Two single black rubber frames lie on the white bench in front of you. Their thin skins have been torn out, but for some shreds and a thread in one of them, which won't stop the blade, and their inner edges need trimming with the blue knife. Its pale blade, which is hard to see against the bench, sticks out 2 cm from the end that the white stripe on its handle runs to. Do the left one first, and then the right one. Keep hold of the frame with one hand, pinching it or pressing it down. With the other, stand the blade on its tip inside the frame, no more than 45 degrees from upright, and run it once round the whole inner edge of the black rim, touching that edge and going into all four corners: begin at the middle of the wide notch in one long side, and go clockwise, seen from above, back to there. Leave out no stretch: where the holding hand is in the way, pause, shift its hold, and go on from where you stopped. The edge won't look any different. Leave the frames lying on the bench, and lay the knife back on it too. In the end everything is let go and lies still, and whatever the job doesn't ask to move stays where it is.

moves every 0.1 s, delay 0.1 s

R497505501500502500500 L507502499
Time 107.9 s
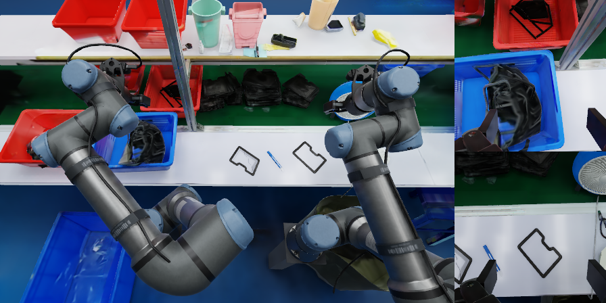C560 R597672390501589546600500496087 L415670399503587548600500495087

R495510501500505500500 L515504497
R489522502500512499500 L532510494
R485529503501518498500 L544514491
R480539504501526497500 L559520489501502500500
R479542505501531497500 L565523487503504499500
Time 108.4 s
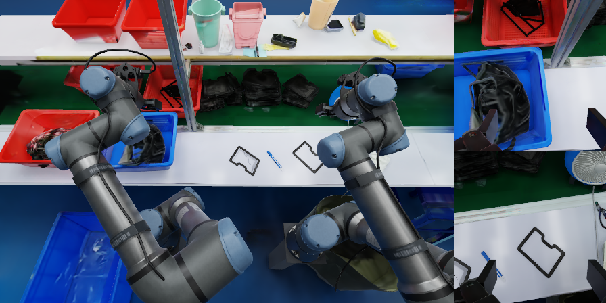C560 R593680391510588546598499480087 L427674396503587548600500494087

R478544505501536497500 L568526487505507498500
R479543505501537496500 L567527487505508498500
R480541504501539496500 L566529487506509498500
R481540503500539496500 L566531487506509498500
R481538503501540497500 L563534487507510498500
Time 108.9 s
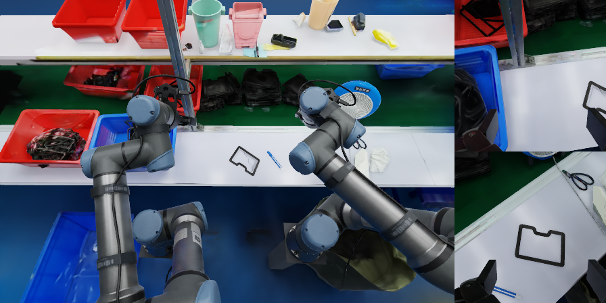C560 R584699393538587533572495430087 L456686390511584554599498483087

R481538503501540496500 L562536488507510498500
R481538503501541496500 L559540489507511498500
R481538503501541496500 L558541489507511497500
R481537503501541496500 L555545489507511497500
R481538502501541496500 L553548489507511497500
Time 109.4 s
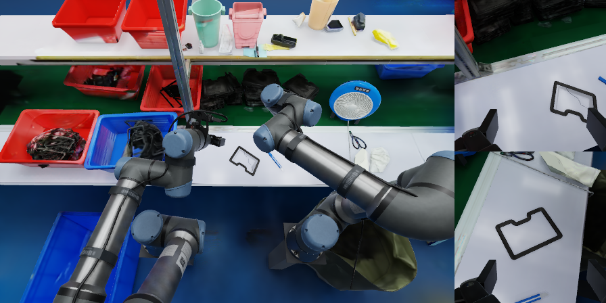C560 R575716394555583503516494401087 L483703384523576560594497467087

R481539502501541496500 L549553490507511498500
R481540502501541497500 L546555491507511498500
R481540503501540497500 L540560492506511498500
R480541503501539497500 L536563493506510498500
R480544503501537496500 L529567494506509498500
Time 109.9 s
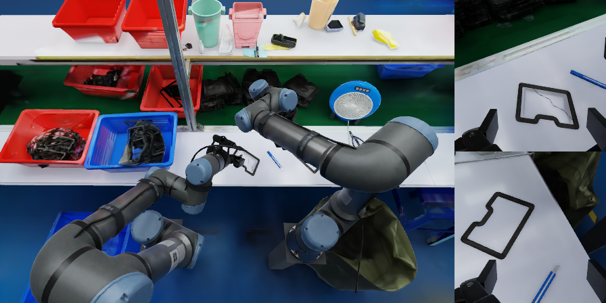C560 R567734395551581470454496411087 L504727380537568563587498451087

R479546504500536496500 L525569494506509498500
R481543504500530497500 L515565496504507499500
R483539504500525498500 L510560497503506499500
R488529502501516499500 L504543498502504499500
R491521502500511499500 L502532498
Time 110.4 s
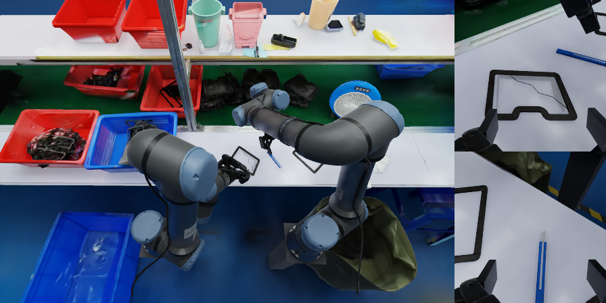C560 R558753397534579449418499443087 L513755378546562564581500441087

R496510501500504499500 L500513499
R499505500 L500506500
hold
hold
hold
R503505495500500500460 L504502501500500500460
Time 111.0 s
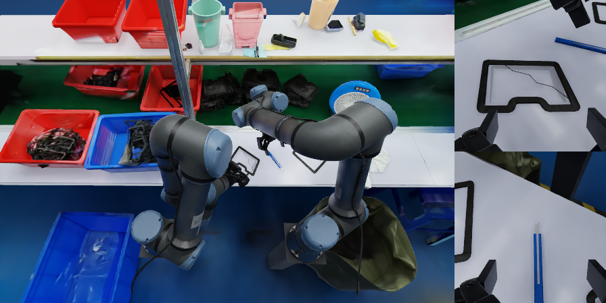C560 R557757397532579447414500448087 L513761378547562563580500440087

R506510490500500500460 L508503502500500500460
R511522482500500500460 L516508503500500500460
R514530478501500500460 L521511504500500500465
R512531481501500500468 L525515504500500501479
R508525488501500500478 L524516504500499501490
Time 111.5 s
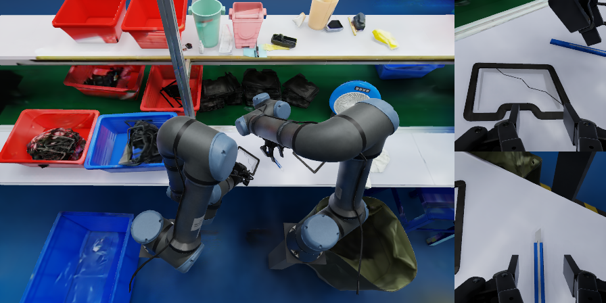C560 R560765391532579447414500449041 L519763379547561563580500440042

R503515495500500500488 L517514503
R503511497 L511512502
R501505499 L505506500
R501503499 L503503500
R501501499500500500476
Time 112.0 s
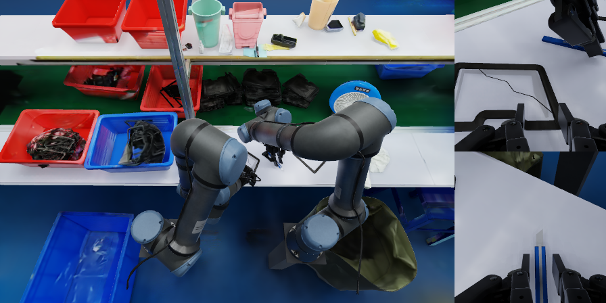C560 R562771389532579448414501449024 L525768380546562564581501441036

R501500499500500500476
R500500500500500500477
R500500500500500500490
R500500500500500500490
R500500500500500500490
R500493500
R499486501
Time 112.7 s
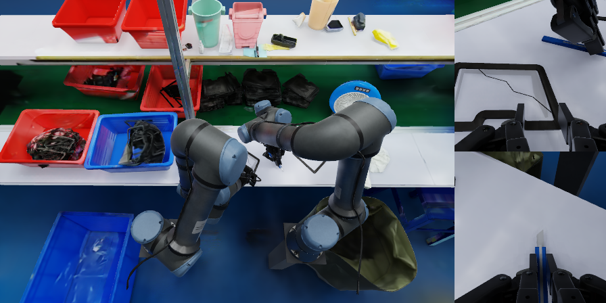C560 R562771388532579448414501449011 L525768380546562564581501441036

R494477501498491506490
R488473502496482513490
R479472502494470521490
R473473502493465525490
R470477501492461528490
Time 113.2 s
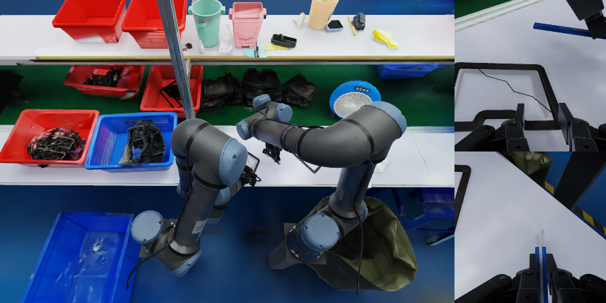C560 R557761389531582451431484430011 L525768380546562564581501441036

R470480501491460529490
R472484500491459529490
R473486499492459529490
R476488497492459529490
R479490496492459529490
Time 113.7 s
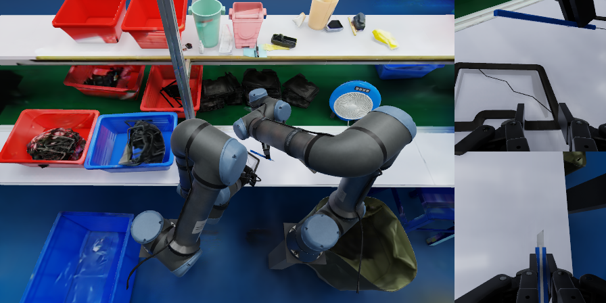C560 R545753389521588457498456410011 L525768380546562564581501441036

R482491496491459529490
R484492497491459529490
R486493498491459529490
R487494500492459529490
R488497501492459529490 L500504499
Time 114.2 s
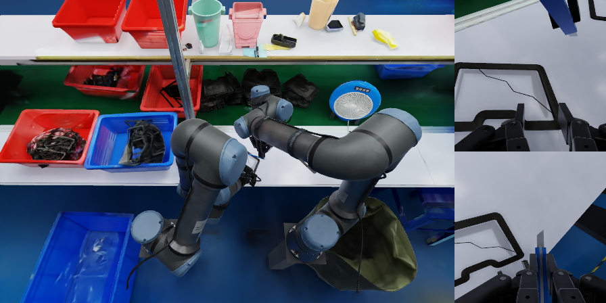C560 R537749387508589455570462439011 L525768380546562564581501441036

R489499502491459529490 L500507499
R489501503491459529490 L500508499
R489502504491459529490 L500505500
R488506505491460529490 L500504500
R487509506491460528490 L500503500
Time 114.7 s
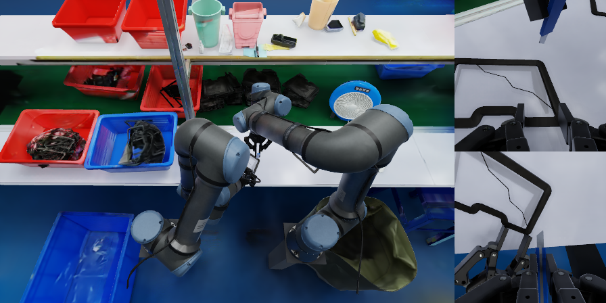C560 R532749389500584446600500500011 L525771380546562564581501441036

R485514507492462527490
R483517506493464525490
R480522501495476517490
R478525497497488508490
R483521494499497502490
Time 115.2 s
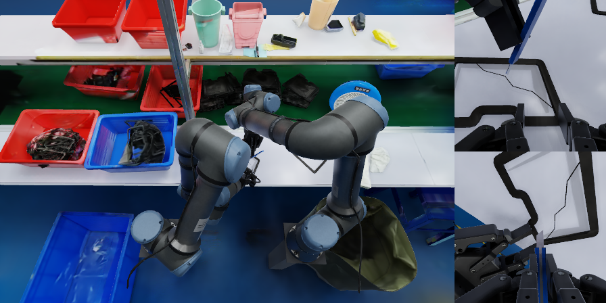C560 R525756391501578438581536546011 L525771380546562564581501441036

R490516494
R497507496
R499504498
hold
hold
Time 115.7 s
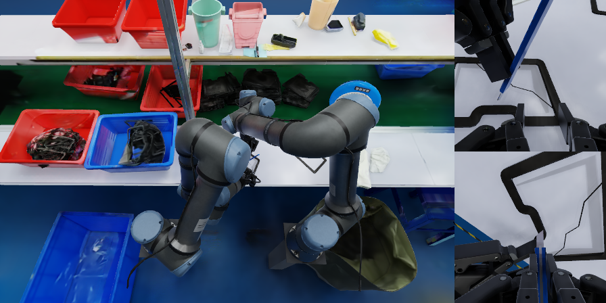C560 R521761389501578437580537548011 L525771380546562564581501441036

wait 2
R500502501
R501503502 L500501500
R500503502
R500502501
R498501499
R498500498
R496500500
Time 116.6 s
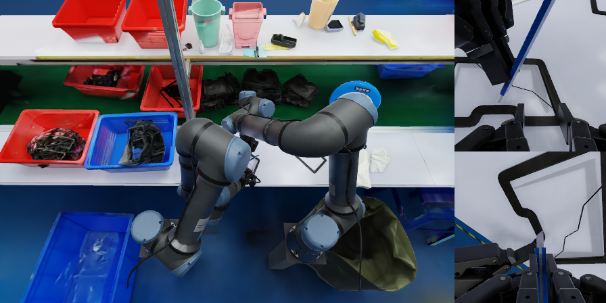C560 R521763389501578437580537548011 L525771380546562564581501441036

R495500503
R492500506
R490499508
R489499508
R491499508
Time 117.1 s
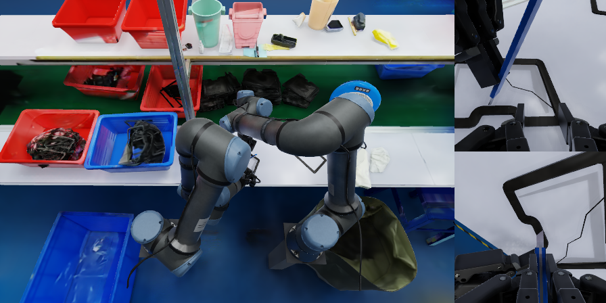C560 R518763391501578437580537548011 L525771380546562564581501441036

R491500506
R490499505
R489500501
R490499498
R492499496
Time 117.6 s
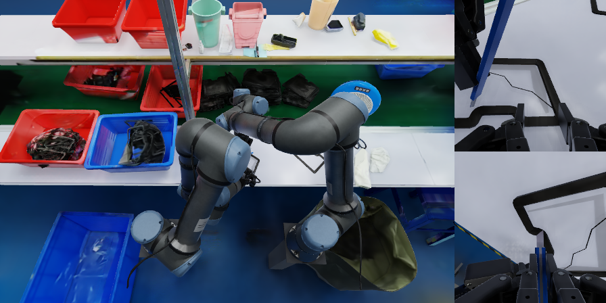C560 R514763393501578437580537548011 L525771380546562564581501441036

R493499495
R496499497
R498499499
hold
hold
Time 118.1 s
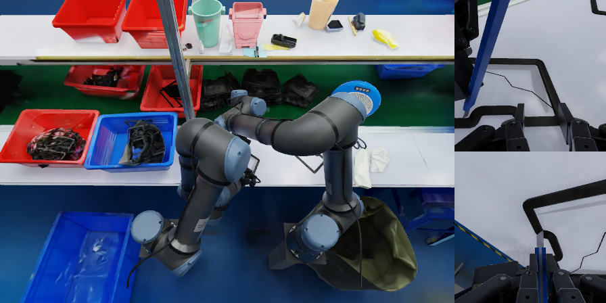C560 R512763391501578437580537548011 L525771380546562564581501441036

R499499500
hold
R496499502
R494500503
R488500507
R485501509
R485501510
R489501508
R497502508
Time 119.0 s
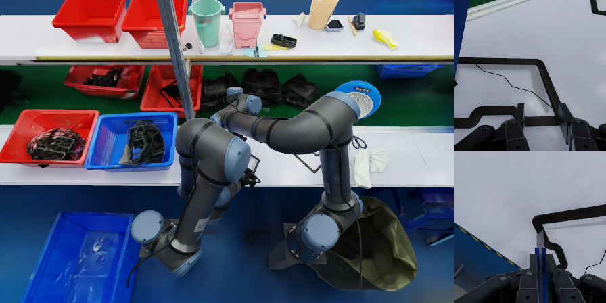C560 R507762395501578437580537548011 L525771380546562564581501441036

R502502509
R509502514
R511501518
R513501521
R512501520
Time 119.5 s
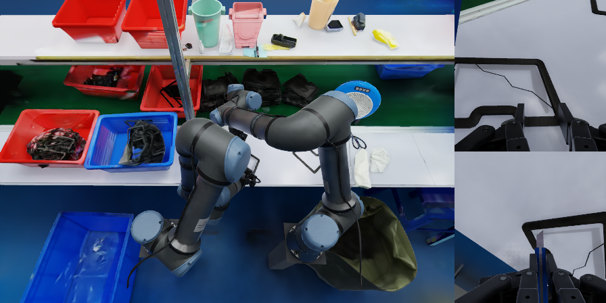C560 R509762400501578437580537548011 L525771380546562564581501441036

R513502521
R512502521
R512501521
R512501520
R510501516
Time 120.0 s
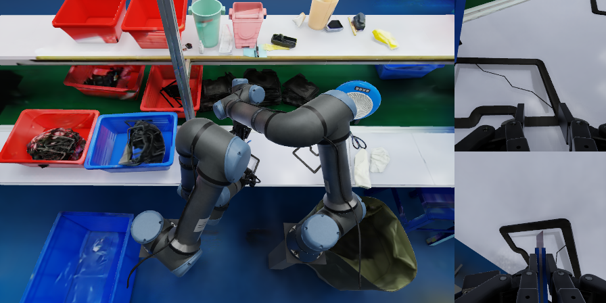C560 R514762410501578437580537548011 L525771380546562564581501441036

R508501513
R507500505
R508500500
R511501492
R514500490
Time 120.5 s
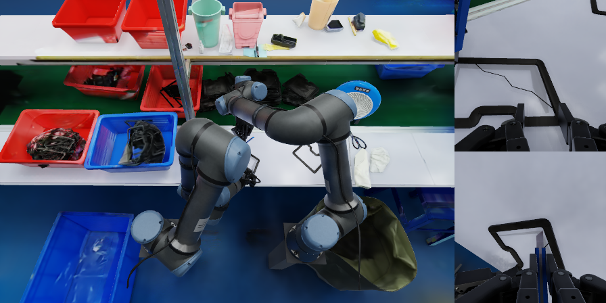C560 R518762413501578437580537548011 L525771380546562564581501441036

R517500487
R518500487
R518501487
R518501487
R517501487
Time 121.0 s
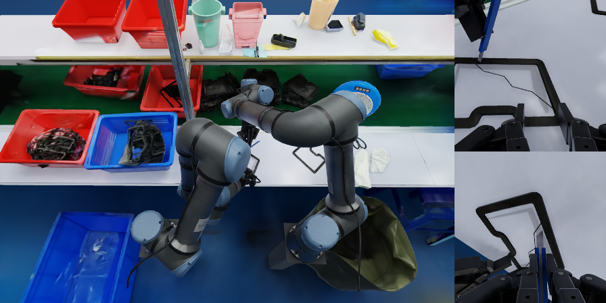C560 R524762407501578437580537548011 L525771380546562564581501441036

R517500487
R513500490
R509501493
R504501496 L500498500
R503501498 L500495500
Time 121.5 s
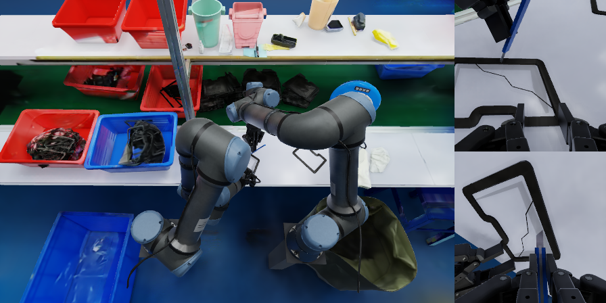C560 R530762403501578437580537548011 L525771380546562564581501441036

L494493502
L488491504
L474492513
L466492521
L459496529
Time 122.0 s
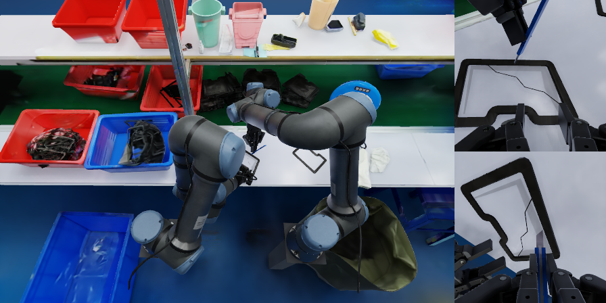C560 R530763402501578437580537548011 L519769383546562563581501441036

L460498530
L470502524
L481504517
L493506508
L497506505
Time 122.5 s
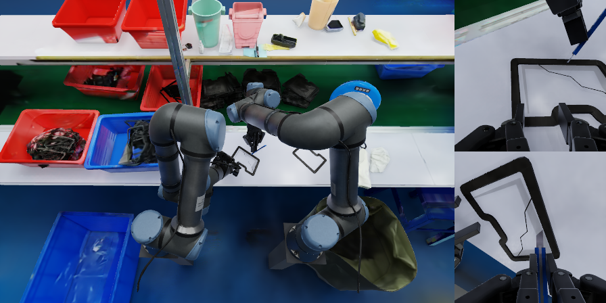C560 R530763402501578437580537548011 L506770393546562563581500441036

L500505501
L500503501
hold
hold
hold
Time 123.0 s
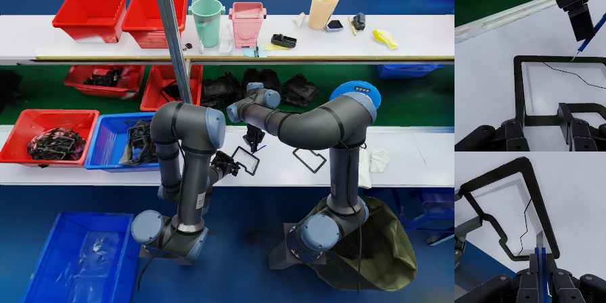C560 R530763402501578437580537548011 L505771394546562564581501441036

hold
R503500499 L500501500
R506500497
R512500492
R516500489
R519500487
R517500487
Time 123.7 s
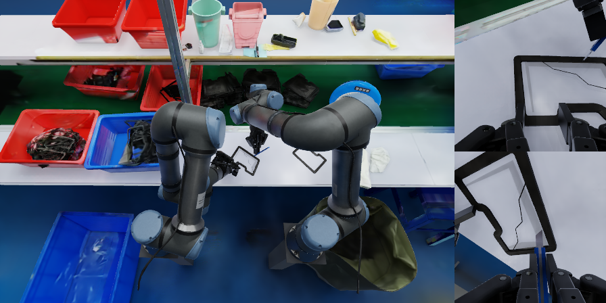C560 R535763399501578437580537548011 L506771394546562564581501441036

R513500489
R509500491
R503500493
R499500493
R495500489
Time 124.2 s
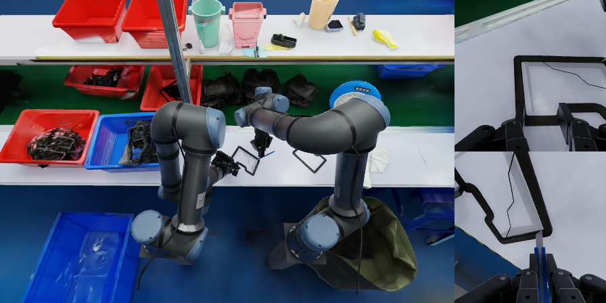C560 R539763395501578437580537548011 L506771394546562564581501441036

R493500486
R492500482
R491500482
R491500481
R491500482
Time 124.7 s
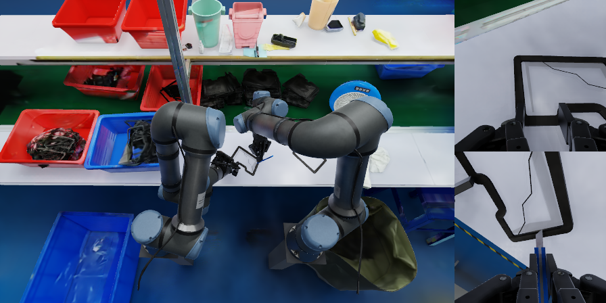C560 R536763388501578437580537548011 L506771394546562564581501441036

R491500482
R491500482
R492500482
R492500483
R494500487
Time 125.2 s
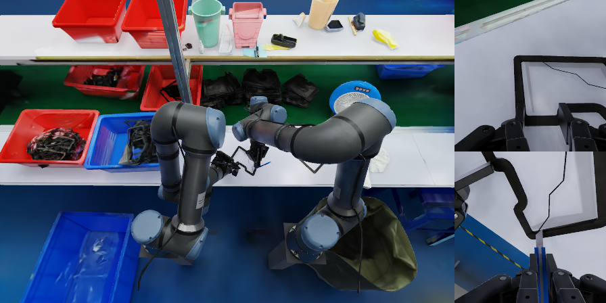C560 R533763380501578437580537548011 L506771394546562564581501441036

R495500490
R497500495
R498500497
hold
hold
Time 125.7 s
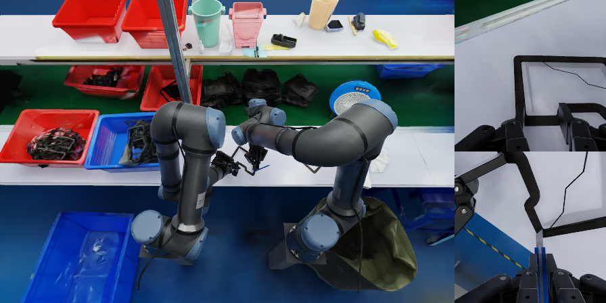C560 R531763377501578437580537548011 L506771394546562564581501441036

R497500501
R494501502
R489501506
R485501509
R485500511
R488500509
R494500509
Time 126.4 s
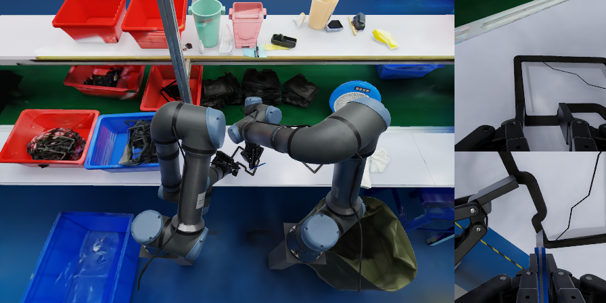C560 R527763380501578437580537548011 L506771394546562564581501441036

R498500510
R499500511
R499500511
R497501510
R497501510
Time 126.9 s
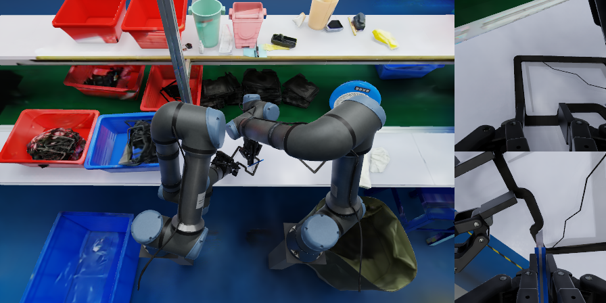C560 R525763385501578437580537548011 L506771394546562564581501441036

R493501508
R491500506
R490500505
R490500505
R491500506
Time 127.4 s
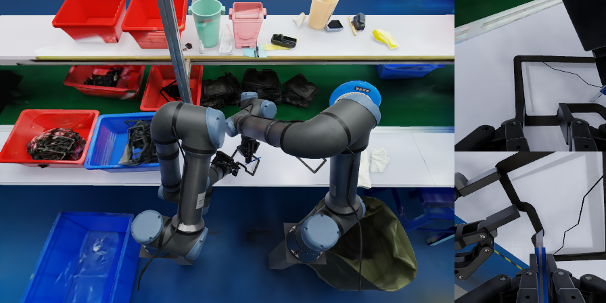C560 R522763388501578437580537548011 L506771394546562564581501441036

R492500505
R495500503
R497501501
hold
hold
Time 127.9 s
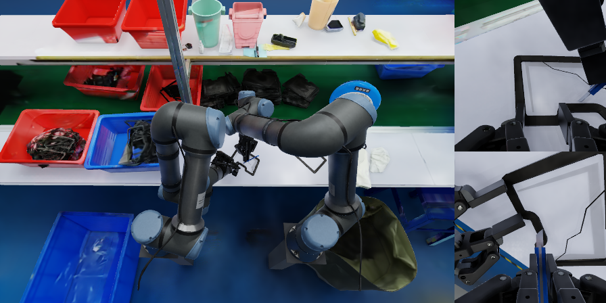C560 R520763390501578437580537548011 L506771394546562564581501441036

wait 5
R504496501
R508492502
R523488505 L500498500
R534487508 L500495500
R552488510500502500490 L506492501
R561490510500503500490 L512489501
R569492511499506499490 L531488504500501499500
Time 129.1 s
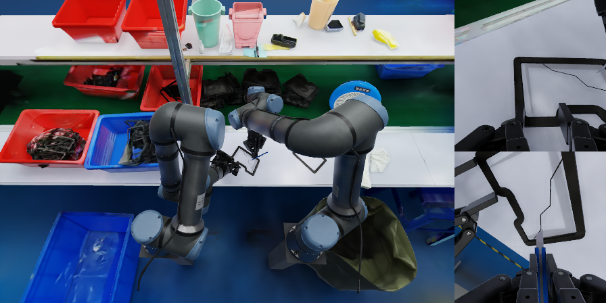C560 R533758392500578437580537547011 L507770394546562563581500441036

R570494511499506499490 L544489506
R570496511498508499490 L558490508500504500500
R569497511499508500490 L560492508501505500500
R569498511499510500490 L563494508501508500500
R569500510499509499490 L563496508501508499500
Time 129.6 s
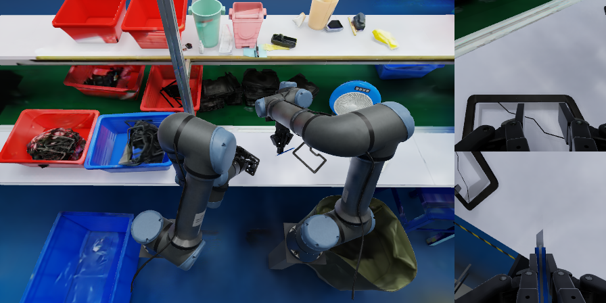C560 R564756397494577436585537537011 L528766397549562561578500437036

R570501511498509499490 L562498507500509500500
R569503511498507499490 L562498507500508500500
R568505511499506500490 L562499507500508500500
R566507510500504500490 L563500508501508500500
R555509508 L563502508500508500500
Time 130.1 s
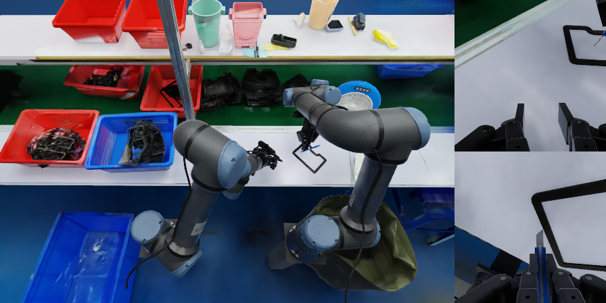C560 R595757401487576436589537526011 L556766400557562554569500427036

R544510506 L563503507500508500500
R526511503 L559505507500505500500
R516510502 L556506506501503499500
R506506501 L541508505
R503502500 L528509503
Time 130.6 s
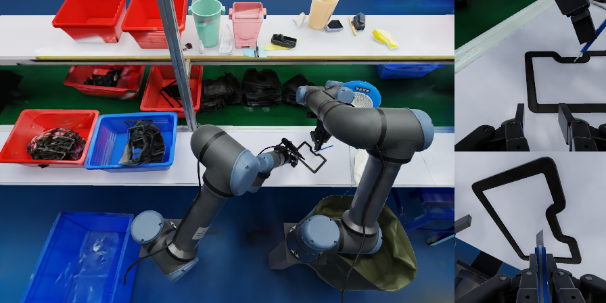C560 R610762403486576436590537524011 L583768403561562549562501422036

L511506501
L505502500
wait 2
L500500500
L500501499
R501501499 L500503499
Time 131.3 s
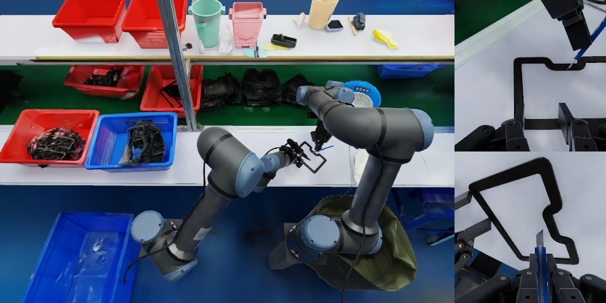C560 R610762403486576436590537524011 L587770403562561549562500422036

R502502499 L499504499
R502503500 L500504500
R501503501 L500503500
R501503501 L500503500
R502501502
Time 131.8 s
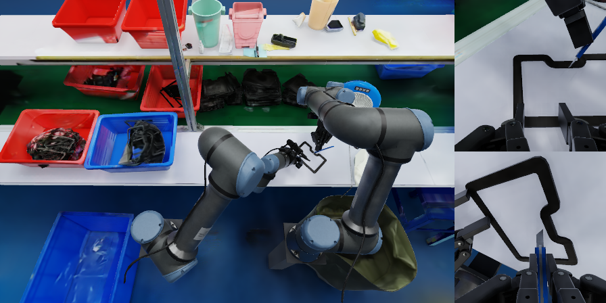C560 R611763403486576436590537524011 L587771403562561549562500422036

R504501500
R505500497
R506500493
R508500491
R507500491
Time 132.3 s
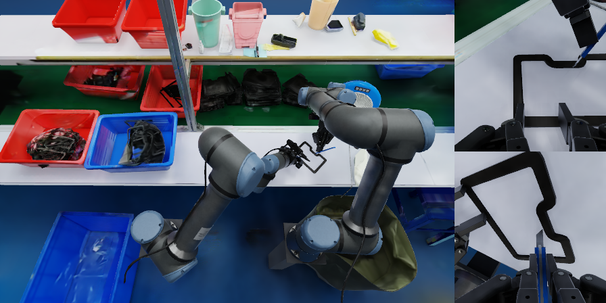C560 R612763402486575436590537524011 L587771403562561549562500422036

R507500492
R507500494
R508500496
R509500498
R509500500
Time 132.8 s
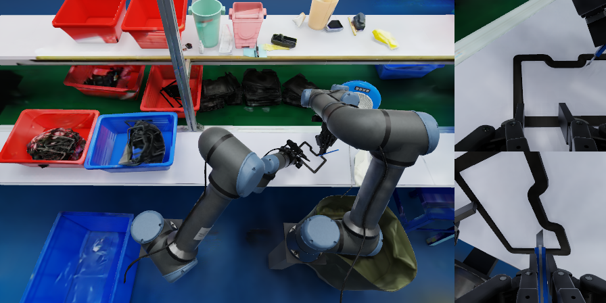C560 R616763399486575436590537524011 L587772403562561549562500422036

R509500503
R509500505
R509500501
R508500495
R510500489
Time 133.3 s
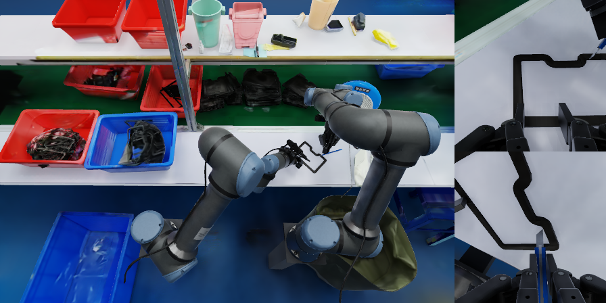C560 R619763399486575436589537524011 L587772403562561549562500422036

R513499486
R511499488
R508500491
R500500494
R496500494
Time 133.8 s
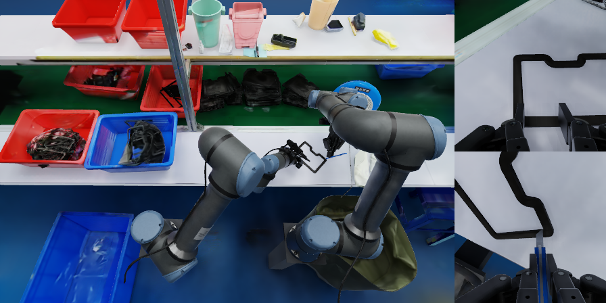C560 R624763394486575436590537524011 L587772403562561549562500422036

R490500491
R487500488
R485500486
R485499486
R484500486
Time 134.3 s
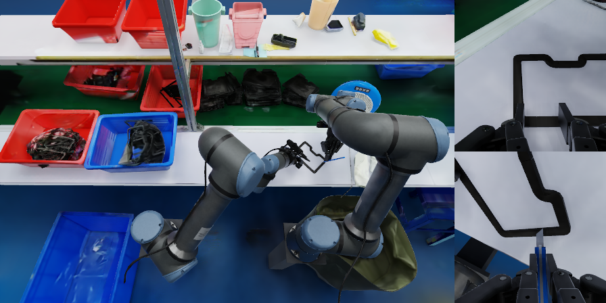C560 R619763389486575436590537524011 L587772403562561549562500422036

R484500486
R484500486
R485499486
R485500486
R485500487
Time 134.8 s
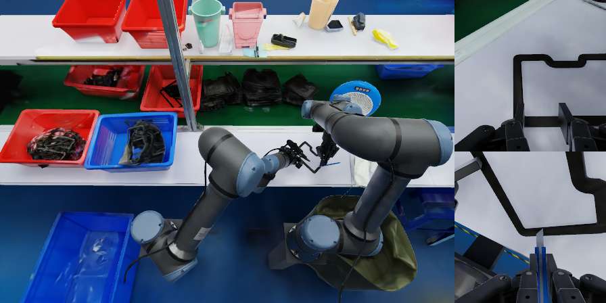C560 R612763382486575436590537524011 L587772403562561549562500422036

R488500489
R491499492
R495500496
R497500499
hold
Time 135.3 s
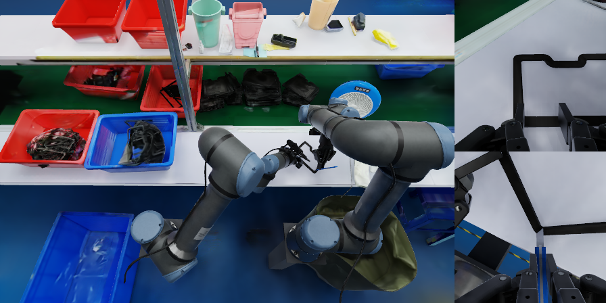C560 R608763378486575436590537524011 L587772403562561549562500422036

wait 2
R499500500
R499501498
R497501501
R495500503
R492500509
R490500512
R488501516
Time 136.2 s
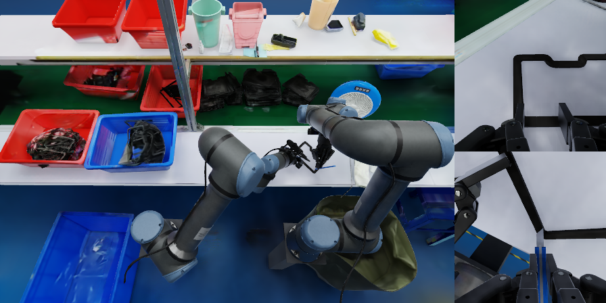C560 R606763380486576436590537524011 L587772403562561549562500422036

R487500516
R487501516
R487500516
R487501516
R487500515
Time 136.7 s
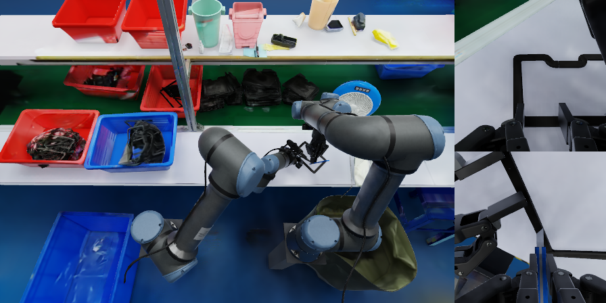C560 R601763387486576436590537525011 L587772403562561549562500422036

R491500511
R493500509
R497500505 L500498500
R499501502 L500495500
L496494496
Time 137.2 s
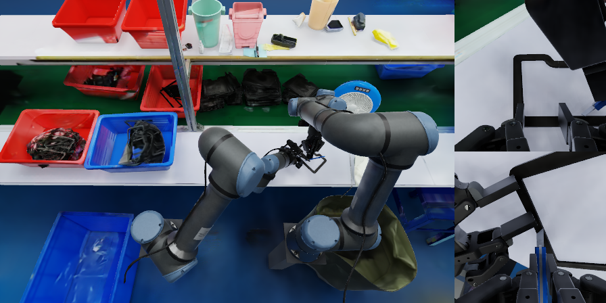C560 R597763392486576436590537524011 L587771403562561549562500422036

L493493491
L494493477
L499491466
L515492457
L527493456
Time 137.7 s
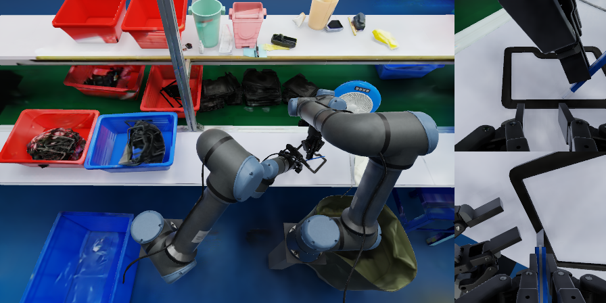C560 R597763392486576436590537524011 L586770394561562549562500422036

L539498467
L540502480
L533503497
L523502502
L510504505
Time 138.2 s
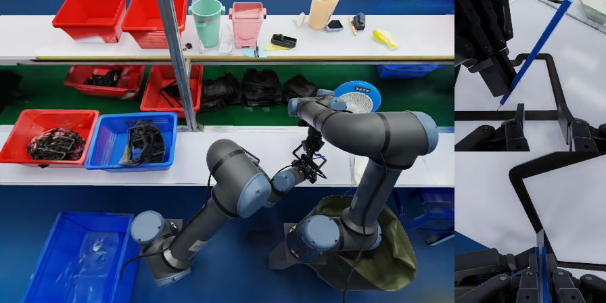C560 R598763392486576436590537524011 L600770383562561549562501422036

L505506502
L500505500
L501502500
hold
hold
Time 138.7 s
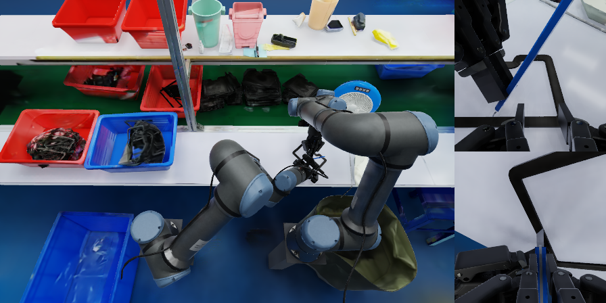C560 R598763392486576436590537524011 L602771384562561549562500422036

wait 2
R497500503
R495500505
R490499511
R487499515
R484499518
R485500518
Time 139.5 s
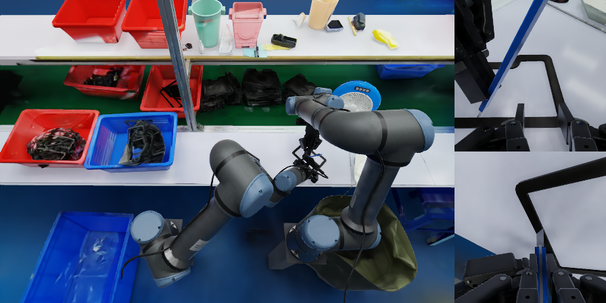C560 R595763395486575436590537524011 L602771384562561549562500422036

R485499518
R485499518
R488499514
R491500510
R499500507
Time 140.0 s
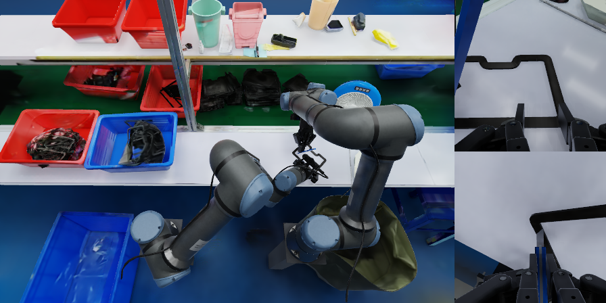C560 R589763402486575436590537524011 L602771384562561549562500422036

R503500508
R509500510
R512500512
R515499514
R515499515
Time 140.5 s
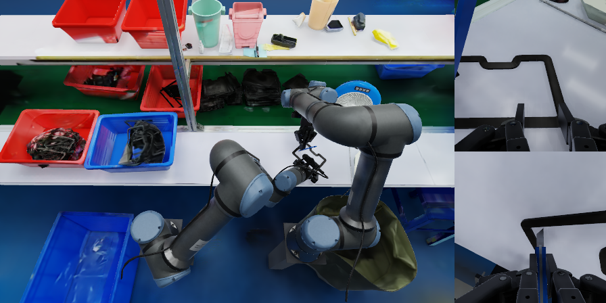C560 R592763406486575436590537524011 L602771384562561549562500422036

R515499515
R515500515
R515499515
R515499515
R515499515
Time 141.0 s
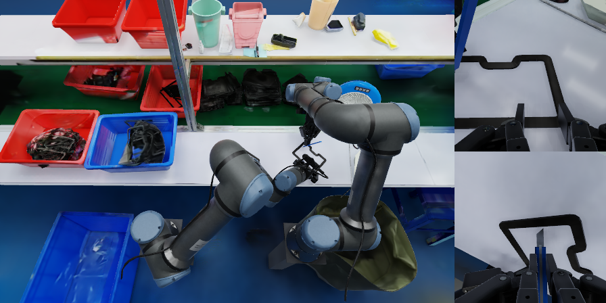C560 R599763413486575436590537524011 L602771384562561549562500422036

R515500514
R511499512
R508499509
R504499505
R502499502
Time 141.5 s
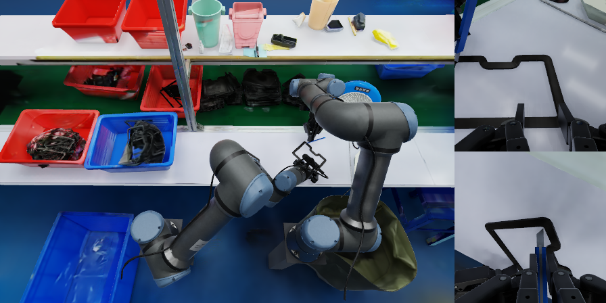C560 R604763418486575436590537524011 L602771384562561549562500422036

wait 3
R500499501
R499499502
R502499499
R504499496
R509500490
R511500486
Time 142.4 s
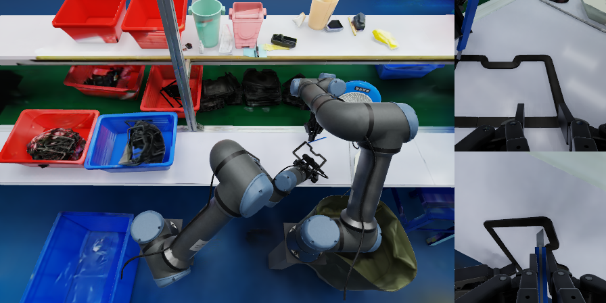C560 R605763417486576436590537524011 L602771384562561549562500422036

R511500486
R509500488
R503500489
R498500489
R495500489
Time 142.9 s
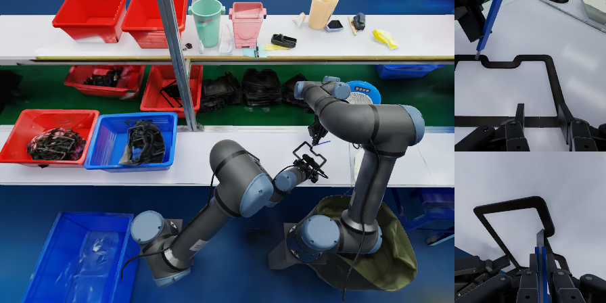C560 R609763412486576436590537524011 L602771384562561549562500422036

R496500491
R499500490
R501500490
R504500490
R506500492
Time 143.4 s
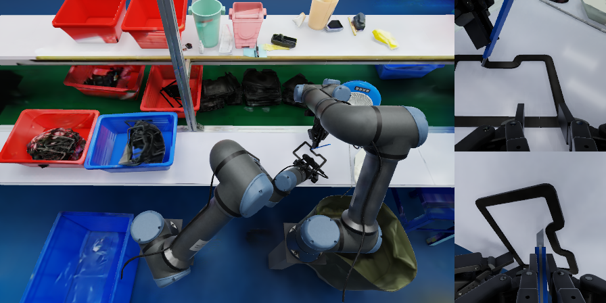C560 R608763407486576436590537524011 L602771384562561549562500422036

R509500490
R510500488
R509500488
R506500491
R503500495
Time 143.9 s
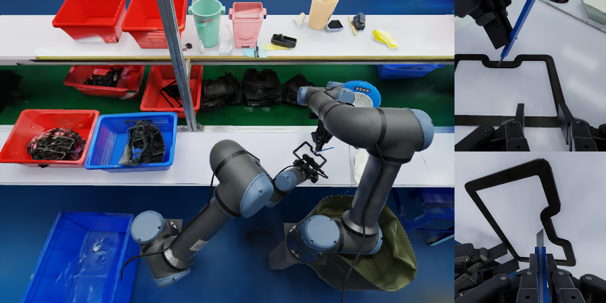C560 R611763403486576436590537524011 L602771384562561549562500422036

R501500497
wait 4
R500494500
R499487500
R501479503506499501490 L499494500
R503475505513499502490 L499487500
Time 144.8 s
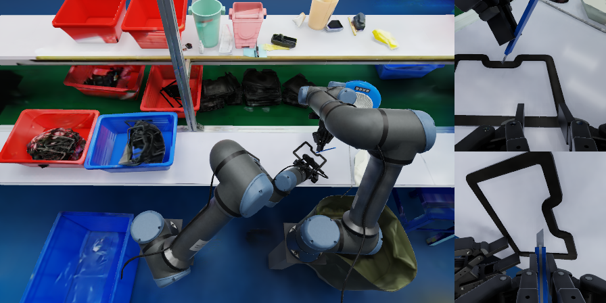C560 R612760402486576436590537525011 L602771384562561549562500422036

R506479509525499504490 L494470499
R509484510531500505490 L490457500
R511494512536499506490 L480449499
R511498513537499506490 L475449499
R511506515537498506490 L468453499
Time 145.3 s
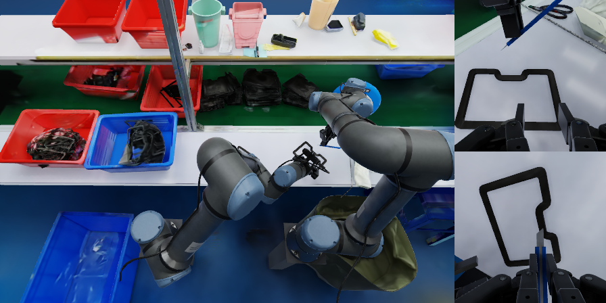C560 R615753406482594473587528540011 L597757384561562549562500422036

R511508516537499506490 L467456499
R511515518536499506490 L472468499
R511519519537499506490 L479476499
R509526519532499505490 L490488500
R508531516527499504490 L495493500
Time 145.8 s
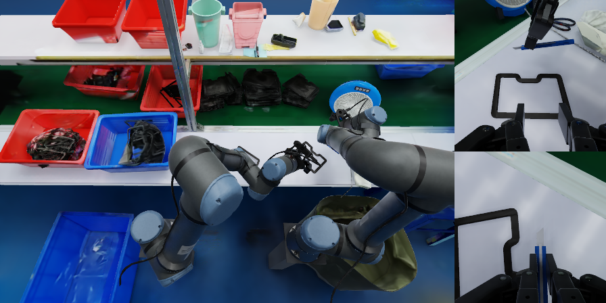C560 R620759414474592529585507553011 L585743383562562549562500422036

R505530511515500502490 L500498500
R503528506506500501490 L500498500
R501518502 L500497501
R500514500 L500498501
R500505501 L500498500
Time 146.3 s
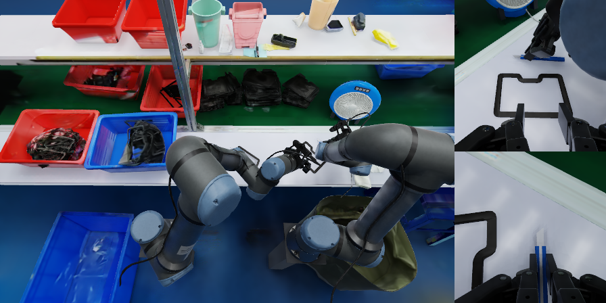C560 R622770418472585545584500554011 L585742383562562549562500422036

R500503500
hold
hold
hold
R500500500500500500516
R500500500500500500516
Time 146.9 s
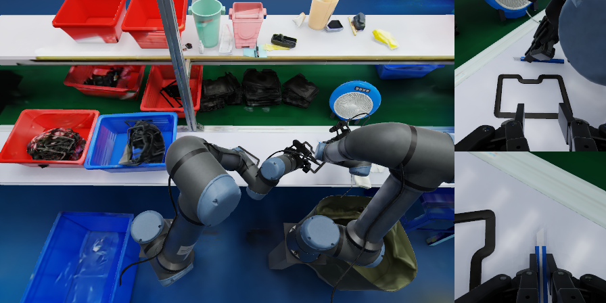C560 R622771418472585545584500554011 L585742383562561549562500422036

R500494500500500500516
R501487499500500500506
R502469497
R503456496
R503446496
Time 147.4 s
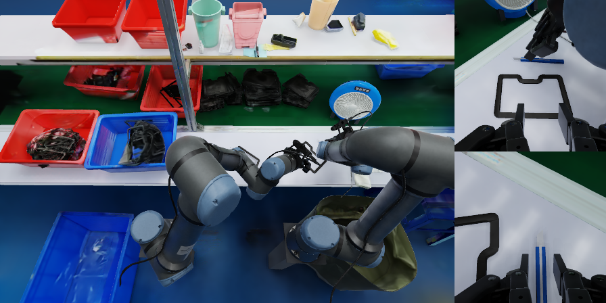C560 R622764417472585544584500554026 L585742383562561549562500422036

R504446496
R503457497
R502469498
R501486499
R501493500
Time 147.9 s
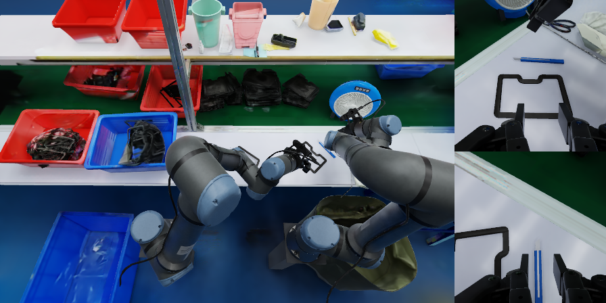C560 R624746416472585545584500554026 L585742383562561549562500422036

hold
hold
hold
hold
hold
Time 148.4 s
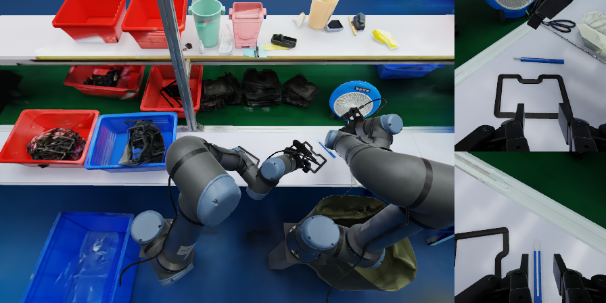C560 R624745416472585545584500554026 L585742383562561549562500422036

hold
hold
hold
hold
hold
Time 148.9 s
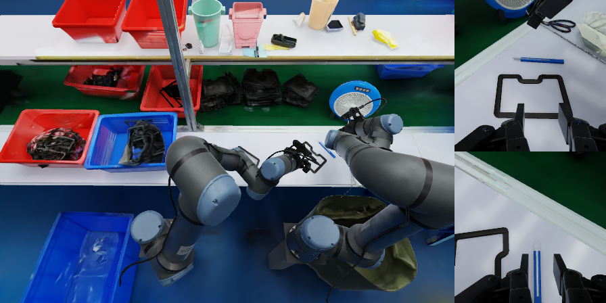C560 R624745416472585545584500554026 L585742383562561549562500422036

hold
hold
hold
hold
hold
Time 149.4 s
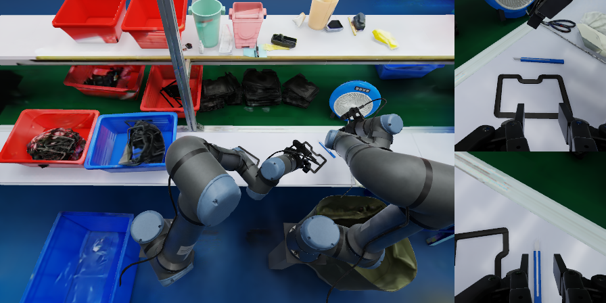C560 R624745416472585545584500554026 L585742383562561549562500422036

done
